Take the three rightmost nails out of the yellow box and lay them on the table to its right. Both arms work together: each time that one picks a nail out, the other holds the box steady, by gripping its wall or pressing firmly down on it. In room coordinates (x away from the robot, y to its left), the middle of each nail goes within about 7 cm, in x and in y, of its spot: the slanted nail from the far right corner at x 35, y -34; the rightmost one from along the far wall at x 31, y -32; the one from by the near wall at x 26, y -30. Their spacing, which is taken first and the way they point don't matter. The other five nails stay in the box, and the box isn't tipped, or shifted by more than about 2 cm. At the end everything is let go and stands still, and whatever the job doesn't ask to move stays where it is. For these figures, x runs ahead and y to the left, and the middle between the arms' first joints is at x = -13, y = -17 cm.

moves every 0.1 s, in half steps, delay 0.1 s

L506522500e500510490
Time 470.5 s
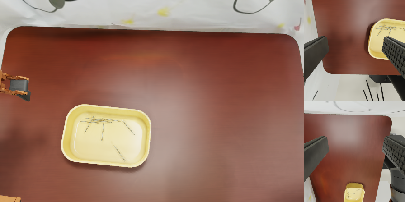C574 R623604278501600500501500400073e592587255 L431636289501600503600499502073e426611233

L522576499498504502500e502532462
L541640490496508502500e503556430
L555682472496510502500e506568404
L562692451496512502500e507564394
L557666441496512500500e506550404
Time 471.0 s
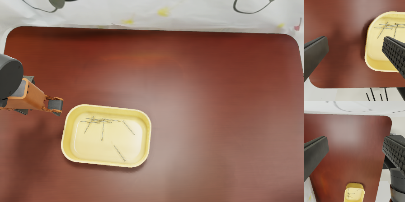C574 R623604278501600500501500400073e592587255 L443672285500600501600500493073e427621220

L538608454496510500500e505530436
L515542481e501510476
L500506498
hold
hold
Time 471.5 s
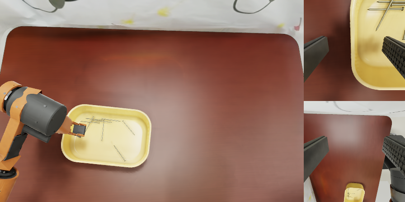C574 R623604278501600500501500400073e592587255 L448686279500600499599500489073e428626209

hold
R500500500500500500460 L500500500500498500460
R500500500500500500460 L500500500500498500460
R500500500500500500460 L500500500500500500460
R500500500500500500477 L500500500500500500460
L500500500500500500476
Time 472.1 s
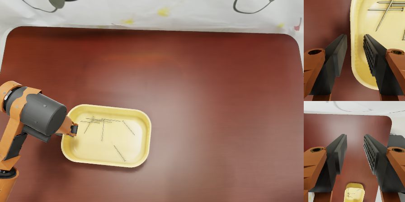C574 R623604278501600500501500400020e592587255 L448686279500600499599500489009e428626209

L500500500500500500492
hold
hold
hold
R502502504500496498500e500502498
R507506516503488488500e496510492
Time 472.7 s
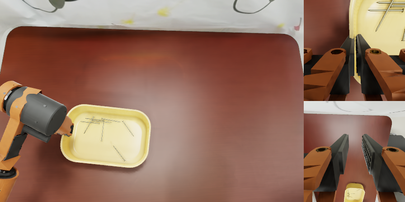C574 R623604278501600500501500400020e591588254 L447686279500600499599500490002e428626209

R508510534503476478500e493520482
R505516556505466470500e489530473
R492520578510454464500e486538465
R468526595512444462500e484546457
R431536607514436465500e484550449
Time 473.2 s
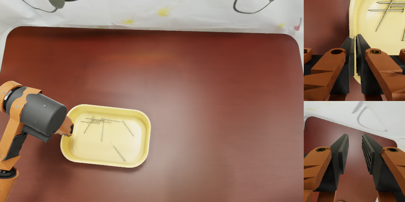C574 R622609295527595513537502407020e589596247 L447686279500600499599500490002e428626209

R387550607513430471500e485552443
R341568597513426477500e483552437
R300588573513424487500e485550433
R268608537508424496500e487548431
R252624495502428504500e487542433
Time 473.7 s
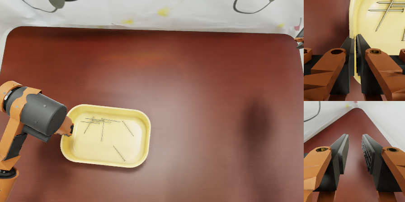C574 R584625316526587541584501445020e585607233 L447686279500600499599500490002e428626209

R252632453497436512500e489538435
R266630415491444518500e491534438
R291620392487452519500e491526444
R323604384487462519500e494522450
R363584390487470515500e496518458
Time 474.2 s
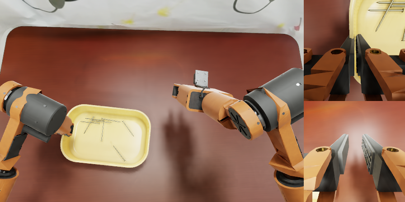C574 R524657299491590542599513494020e583616218 L447686279500600499599500490002e428626209

R406560412489480512500e497512470
R446534445494490508500e499506482
R479512479e498502492
R496502496
hold
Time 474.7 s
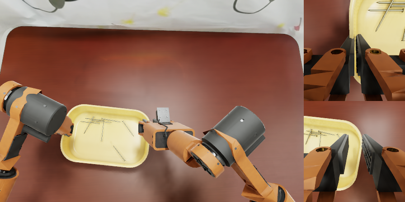C574 R506669283479592534598520506020e582618213 L447686279500600499599500490002e428626209

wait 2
R478510497502484496500e499496512
R438536491511452488500e502488538
R422558490515434483500e506482554
R450554496511450484500e504482546
R484524503504480494500e503492522
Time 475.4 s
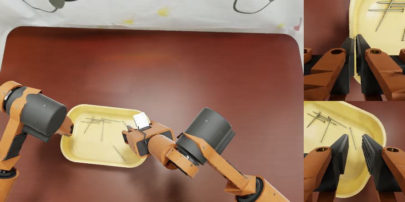C574 R494678281476591533590509542020e582616218 L447686279500600499599500490002e428626209

R498504502
hold
hold
hold
R490514502504490498500e502498508
R476550509510472494500e507492526
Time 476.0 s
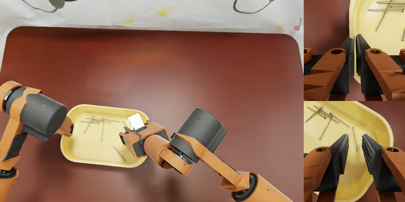C574 R492680281474591533588508546020e583615222 L447686279500600499599500490002e428626209

R477576519512462491500e512486541
R493562526510472492500e510488535
R501526516506488498500e507496514
R500504504
hold
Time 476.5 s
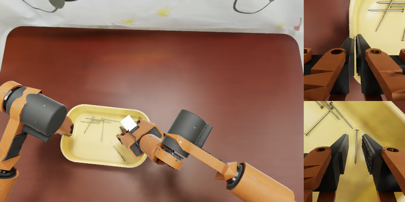C574 R489691285472590534577500564020e584613227 L447686279500600499599500490002e428626209

hold
hold
R502506500
R502512502
R502514502
R500508500
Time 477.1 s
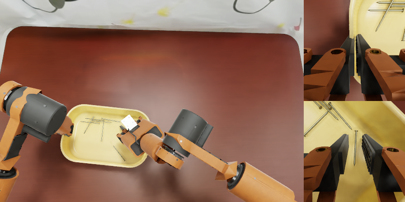C574 R490693286472590534577500563020e585613227 L447686279500600499599500490002e428626209

R500506500
R500508500e491502488
R500508500e491502486
R500506498
hold
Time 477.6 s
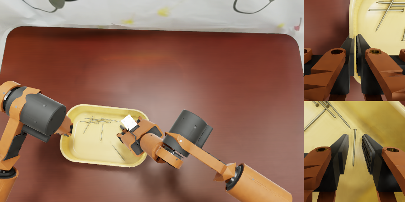C574 R489694286471589534577500564020e584613225 L447686279500600499599500490002e428626209

hold
hold
R500502498500500500480
R500502498500502500480
R502502498498502498489
hold
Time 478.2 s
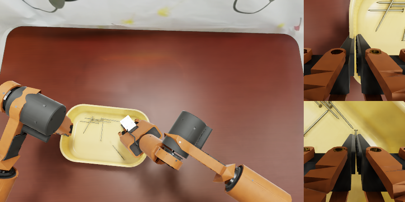C574 R488693285471589534577501563002e584613225 L447686279500600499600500490002e428626209

hold
hold
R502496498
R504490496
R506482494
R506476492
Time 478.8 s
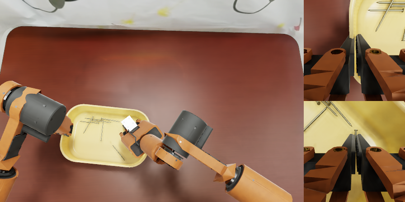C574 R490692284472590534577500563002e584614225 L447686279500600499599500490002e428626209

R502486494
hold
hold
hold
R496492500500500502499e500504496
R492472496500498504499e499508482
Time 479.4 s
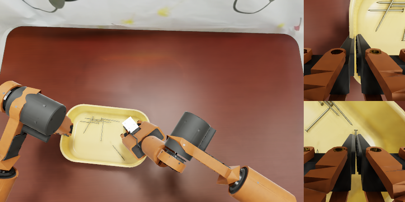C574 R491690284472590534577500563002e585615224 L447686279500600499599500490002e428626209

R494450492500498506499e494514464
R508438498500504506499e490518450
R532436511500510504499e487516441
R563442523498514502499e487516439
R589460526496518500499e489514439
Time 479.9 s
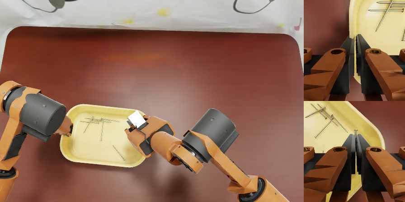C574 R497675286470589536580503560002e583618213 L447686279500600499599500490002e428626209

R605480523494520498499e490510446
R597494514492518496499e494506460
R564500507494512496499e495502478
R524500501e496500492
hold
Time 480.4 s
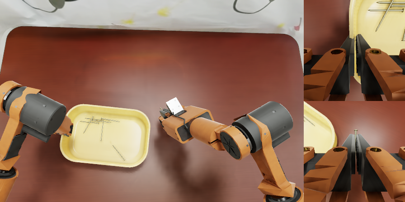C574 R517672291478591535587503549002e582620203 L447686279500600499599500490002e428626209

hold
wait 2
R506502504e500500496
R525508517500502504499e503502488
R555518533502504508499e505506480
R588530542502506506499e509508472
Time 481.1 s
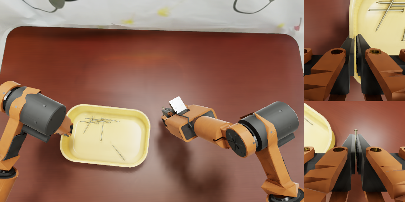C574 R520673292475590535587504549002e581620202 L447686279500600499599500490002e428626209

R622544546502510504499e509508470
R648556539502512500499e512508466
R663566525502512496499e514510467
R660566511502512494499e513508471
R634556498500510494499e511506476
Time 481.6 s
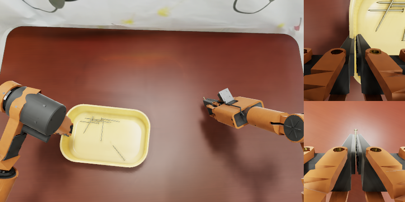C574 R559688302479589540591502542002e584623194 L447686279500600499599500490002e428626209

R586536494498508494499e509504486
R534514498e504502494
R506502500
hold
hold
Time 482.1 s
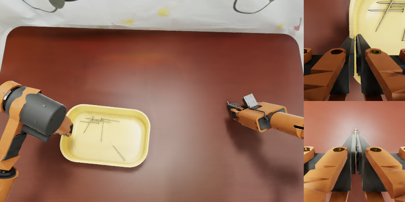C574 R572693302484590540592500538002e587624191 L447686279500600499599500490002e428626209

hold
R500502500
R500506500
R500508500e538518500
R500506500e550522502
R506504500500498500514
R502500500500498500513
R500488500500500500512e530510503
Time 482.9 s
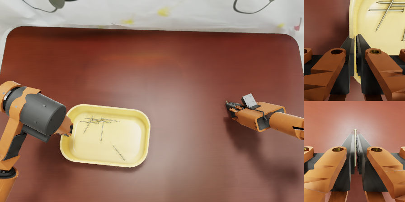C574 R571694302483590540592500538012e593627192 L447686279500600499599500490002e428626209

R500476500e536514508
R504484500
hold
hold
hold
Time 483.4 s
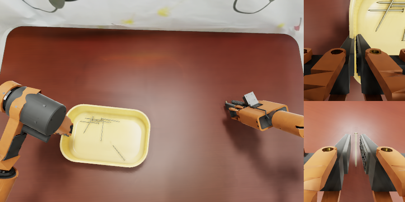C574 R571690302483590540592500538014e596627195 L447686279500600499599500490002e428626209

R472494503500496502500e496498508
R396476507500486508500e485492529
R310452503499472514500e471482555
R256434487497462514500e462472576
R251432463494456508500e456462590
R284444442494456496500e456454592
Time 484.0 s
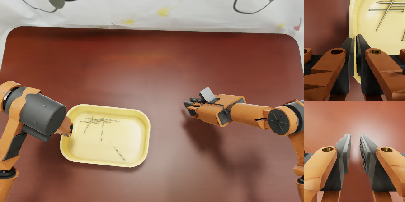C574 R523679298466589530579510561014e590623207 L447686279500600499599500490002e428626209

R337462438497462488500e460450586
R392482447499470482500e465452572
R442494465501480480500e473458557
R475498483501488486500e484474535
R492498498500496494500e493490514
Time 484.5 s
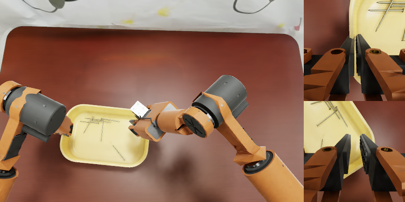C574 R496674286471593521563503577014e582613223 L447686279500600499599500490002e428626209

hold
hold
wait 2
R488506497502496502500e504502502
R456524494506486506500e509498514
R434546491510476510500e515494529
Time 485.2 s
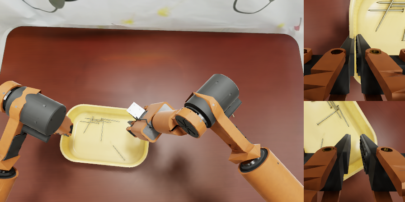C574 R494676285471593520561502579014e582611226 L447686279500600499599500490002e428626209

R438562499511476513500e520490539
R461568516510482510500e522488541
R483558529510490508500e518486537
R497536530508496506500e515490525
R501514516e506496510
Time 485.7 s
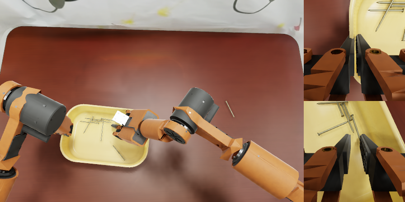C574 R483692288458588523547500588014e586609234 L447686279500600499599500490002e428626209

R502502504
hold
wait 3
R492502504
R484504507
R480504505
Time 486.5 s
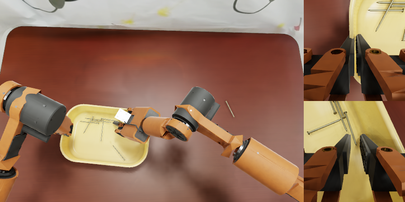C574 R483693290459588523548499588014e585608235 L447686279500600499600500490002e428626209

R482502503502500502500e475498479
R490506502e483506477
R498510496
R498508494
R498508492
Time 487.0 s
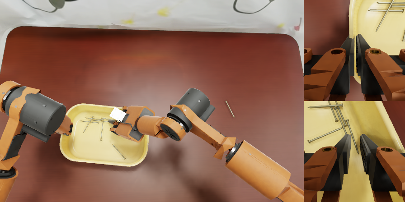C574 R479693290457587524548499588014e581608232 L447686279499600499600501490002e428626209

R500506494
R500506492
R500506490
R500504492
R500504494
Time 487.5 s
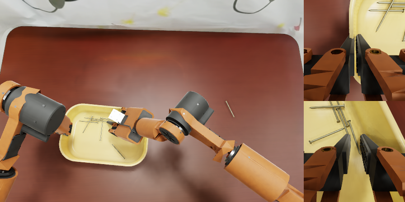C574 R479693290456586526547498588014e581608231 L447686279499600499600501491002e428626209

R502504496
R502504496
R502504496498500500485
R502504496498500500485
R502504496498500500494
hold
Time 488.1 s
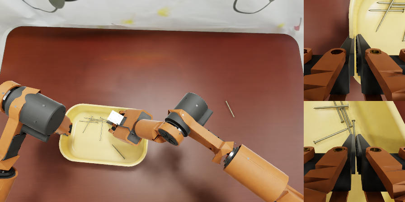C574 R478693289456586524547499588001e581608231 L446686279499600499600501491002e428626209

hold
hold
R506496496
R508492494
R510486494e510510492
R510478494e512512495
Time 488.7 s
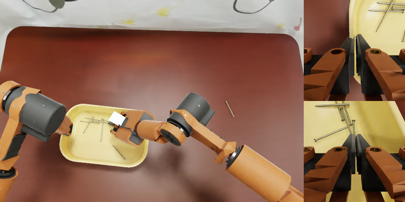C574 R480693287457587524547499588001e583609231 L447686279500600499599500489002e428626209

R508488496
R504498500
hold
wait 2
R500496494e500502496
R501480482498498500499e503512484
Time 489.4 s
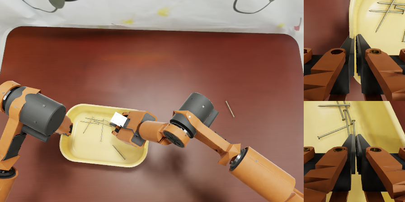C574 R480691286457587524547499588002e585611229 L447686279500600499599500489002e428626209

R509458474496494502499e507522468
R531444481e514532457
R564440499496504502499e518536447
R599444517496510498499e521536443
R631460528496516494499e521532445
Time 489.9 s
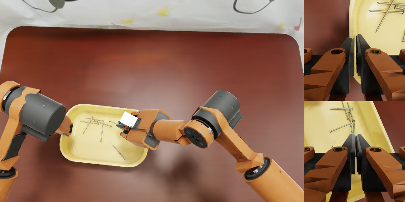C574 R490677284456587521546502589002e587617220 L447686279500600499599500490002e428626209

R643476529496520492499e520528449
R631490520496518492499e518522459
R586498510496512494499e511512474
R534502504498506498499e504504490
R506500500
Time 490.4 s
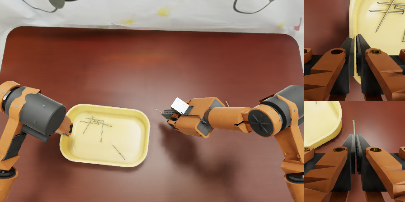C574 R519673290464590524558501581002e591623210 L447686279500600499599500490002e428626209

hold
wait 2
R502500502e500500496
R510498506500500506499e497502484
R524498511501502512499e493506468
R543504516503506512499e490508452
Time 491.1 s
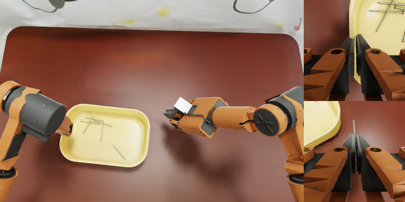C574 R520672290462589524557502582002e591623208 L447686279500600499599500490002e428626209

R565516517503508512499e489506443
R591532514504512508499e487506437
R618548505502516504499e489504435
R633560492502516500499e491502436
R637566480500516496499e491500442
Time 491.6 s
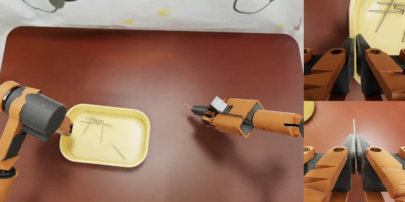C574 R547681294459585533565503576002e588625192 L447686279500600499599500490002e428626209

R628566470498514492499e492498452
R604554467498510492499e496498462
R565534475498506496499e497498476
R527514489e498500492
R506502498
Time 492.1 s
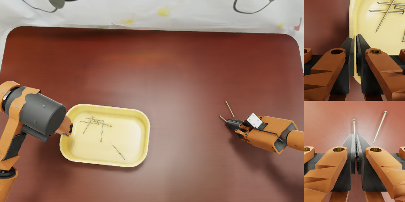C574 R570693288466587534571500570002e587624183 L447686279500600499599500490002e428626209

hold
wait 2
R500506500
R500508500
R500508500e536516498
R500506500e548522496
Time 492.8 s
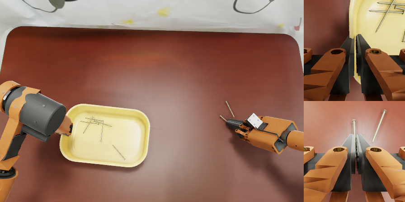C574 R568693288465587535571501570002e589625183 L447686279500600499599500490002e428626209

R506504500500500498514
R504500500500500498513
R500486500500500500512e536514502
R498476500e544516504
R506486498
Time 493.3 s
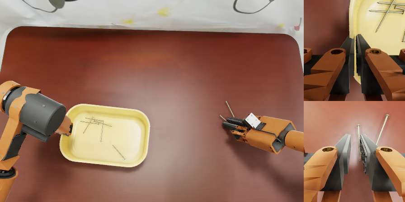C574 R568691288465587535571500570013e596628182 L447686279500600499599500490002e428626209

R504496500
hold
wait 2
R480496501498498502500e496498508
R428484503496494506500e487496523
R366464504494490510500e478492543
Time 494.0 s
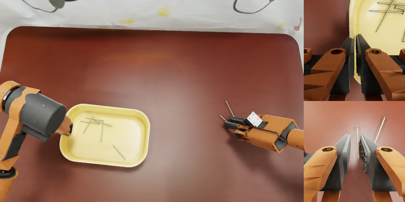C574 R564690289464587533570502571013e597628186 L447686279500600499599500490002e428626209

R320450496490486510500e469486563
R303444483488482503500e462480576
R311444469488482495500e458474582
R340452461493484488500e460468582
R378466460495488480500e462466578
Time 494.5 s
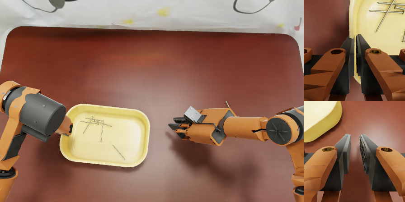C574 R520678283459589519562512578013e589624201 L447686279500600499599500490002e428626209

R417480468499492474500e467464573
R451488482503496474500e471466561
R478494493505500478500e480474543
R492496500505500486500e489484526
R498498502502500494500e498494510
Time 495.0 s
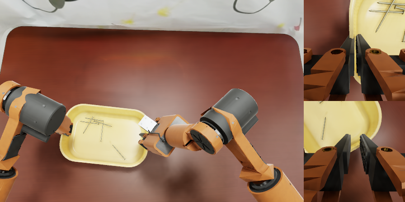C574 R503674277477596518560499580013e582616216 L447686279500600499599500490002e428626209

hold
hold
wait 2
R488502497502498502500e502502502
R463508486504496504500e504500510
R437520475504492508500e505496520
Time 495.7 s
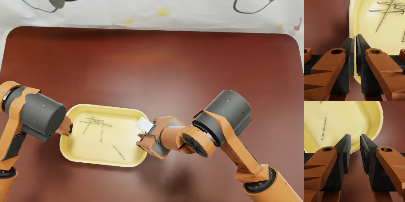C574 R501674276477596519560498580013e582615218 L447686279500600499599500490002e428626209

R425534467504490508500e509492530
R432548461502494508500e510488537
R450558464500496506500e512488539
R473560475500500504500e512488537
R488552489500504502500e511488531
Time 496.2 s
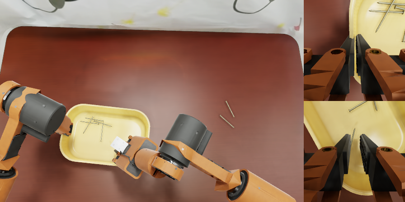C574 R485687266469593519556502583013e584613226 L447686279500600499599500490002e428626209

R498534498e505492518
R500512502e504496508
hold
hold
hold
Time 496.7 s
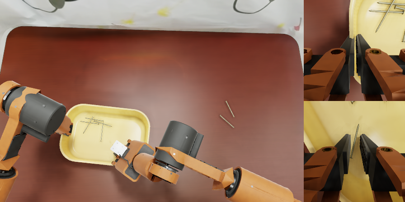C574 R485692266470593519557502582013e584612229 L447686279500600499599500490002e428626209

hold
R498504502
R494510502
R494512504
R496510502e485512467
R498510500e488516461
R500510496
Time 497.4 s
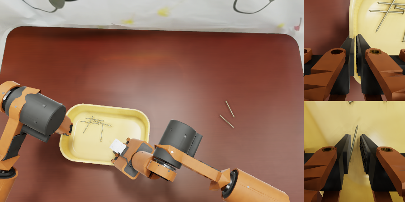C574 R484694267470593520558502582014e583612227 L447686279499600499599501490002e428626209

R498504498
hold
hold
Re497506488
R500502498498500500485e497506488
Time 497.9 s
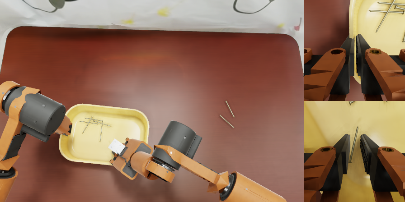C574 R483694267469593520557502582015e582613224 L446686279499600499599501490002e428626209

R500502498498500500485
R500504492498500502493
R500500496
hold
hold
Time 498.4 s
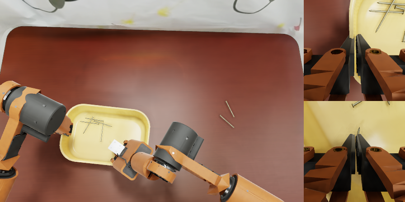C574 R483694267468593519557503582002e582614223 L447686279500600499599500490002e428626209

R504494498
R504488498
R506482496
R508476494
R506486498
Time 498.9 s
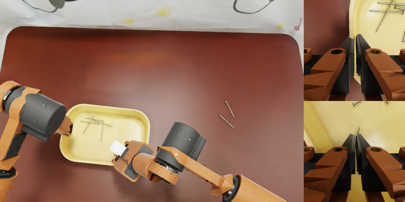C574 R484690265468593519557503582002e583614223 L447686279500600499599500490002e428626209

hold
hold
hold
R498494500e496500496
R498476498500496502499e495504486
R502456500500492502499e495510472
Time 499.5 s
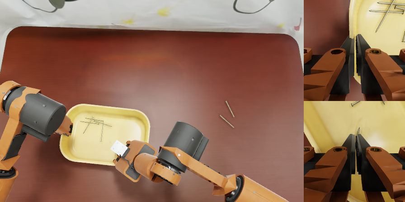C574 R485688266468593519556502583002e583615221 L447686279500600499599500490002e428626209

R514442511500494502499e494514462
R535440524500498502499e494516454
R561448533e496516450
R580462536498504498498e498514452
R591478532496508496498e498510460
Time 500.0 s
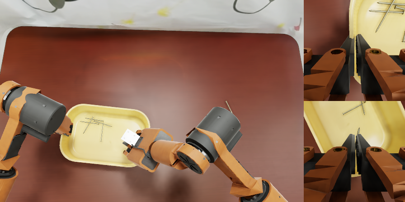C574 R496674272467593518553502585002e582618212 L447686279500600499599500490002e428626209

R583490524496508496498e499508468
R555500513496506496498e499504480
R522502503e498502494
hold
hold
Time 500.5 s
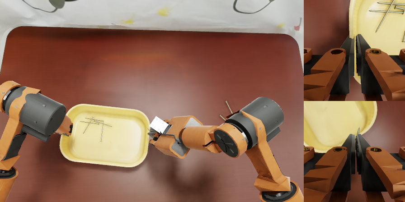C574 R508673276471594517557503582002e581619206 L447686279500600499599500490002e428626209

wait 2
R504500502500500502498e502502494
R518502509500500506498e503506478
R543508516502502510498e504512456
R575522521503506512498e505514438
R611540521502512508498e507514428
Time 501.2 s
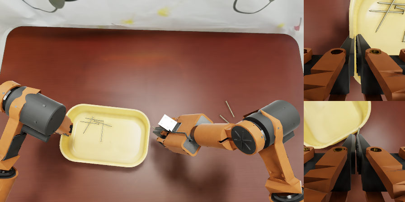C574 R517674279464592519557505582002e582621199 L447686279500600499599500490002e428626209

R646558511502514502498e507512426
R668570498502514494498e509508426
R669574480498516490498e509506434
R643562473498512490498e506502448
R591540476498508492498e504500466
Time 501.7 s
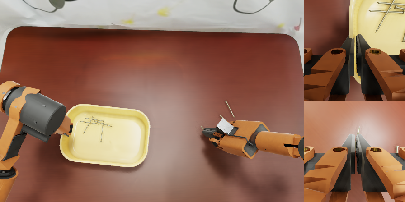C574 R557690278472593524566501575002e584623184 L447686279500600499599500490002e428626209

R537516488e503500488
R508504498
hold
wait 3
R500506500 L500500500500500500540
R500512500 L500500500500500500540
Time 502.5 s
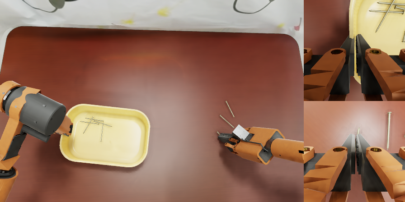C574 R563693277474593524568500573002e586624180 L447686279500600499599500490009e428626209

R500506500500500500520e538518502 L500500500500500500540
R500500500500500500520e550524504 L500498500500500500540
R504488498500498498517 L500486500500500500532
R502478498 L500476500500500500520
R500472500500500500540e532514511 L500472500500500500507
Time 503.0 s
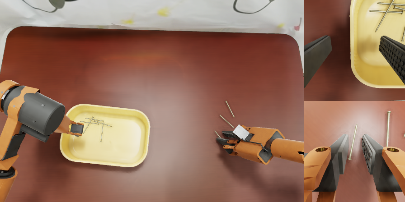C574 R563692277474594524568500574020e592627181 L447683279499600499599501490071e428626210

R500472500500500500540e543518516 L500472500
R506474502500498500540 L500472500
R502472502500500500521 L500472500
R500472500500500500510 L500472500
R500472500e533510518 L500470500
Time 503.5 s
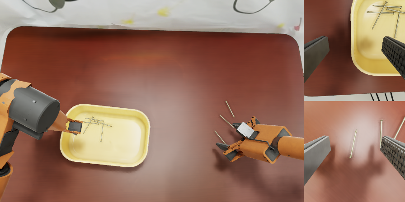C574 R563685277474593524568500574070e596628184 L447677279499600499599501489072e428625212

R500472500e541514522 L500470500
R506474500 L500472502
R500484500 L500484502
R500496500 L500496500
hold
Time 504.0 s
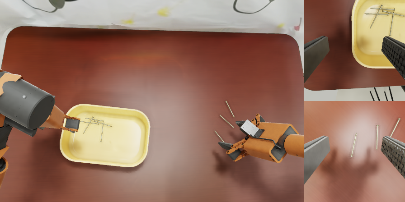C574 R562679277473593524567500574071e600630187 L447671280499600500599501489072e429624215

hold
hold
hold
hold
hold
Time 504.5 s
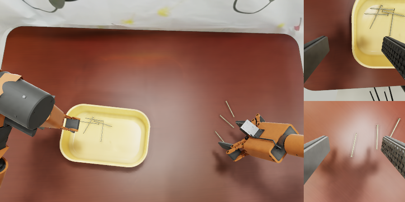C574 R562679277473593524567500574071e600630187 L447671280499600500599501489072e429624215

hold
hold
hold
hold
hold
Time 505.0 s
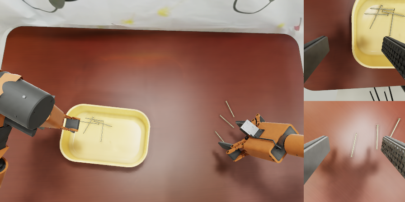C574 R562679277473593524567500574071e600630187 L447671280499600500599501489072e429624215

hold
hold
hold
hold
hold
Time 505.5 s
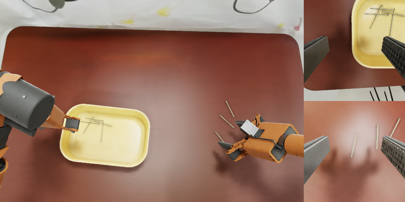C574 R562679277473593524567500574071e600630187 L447671280499600500599501489072e429624215

done
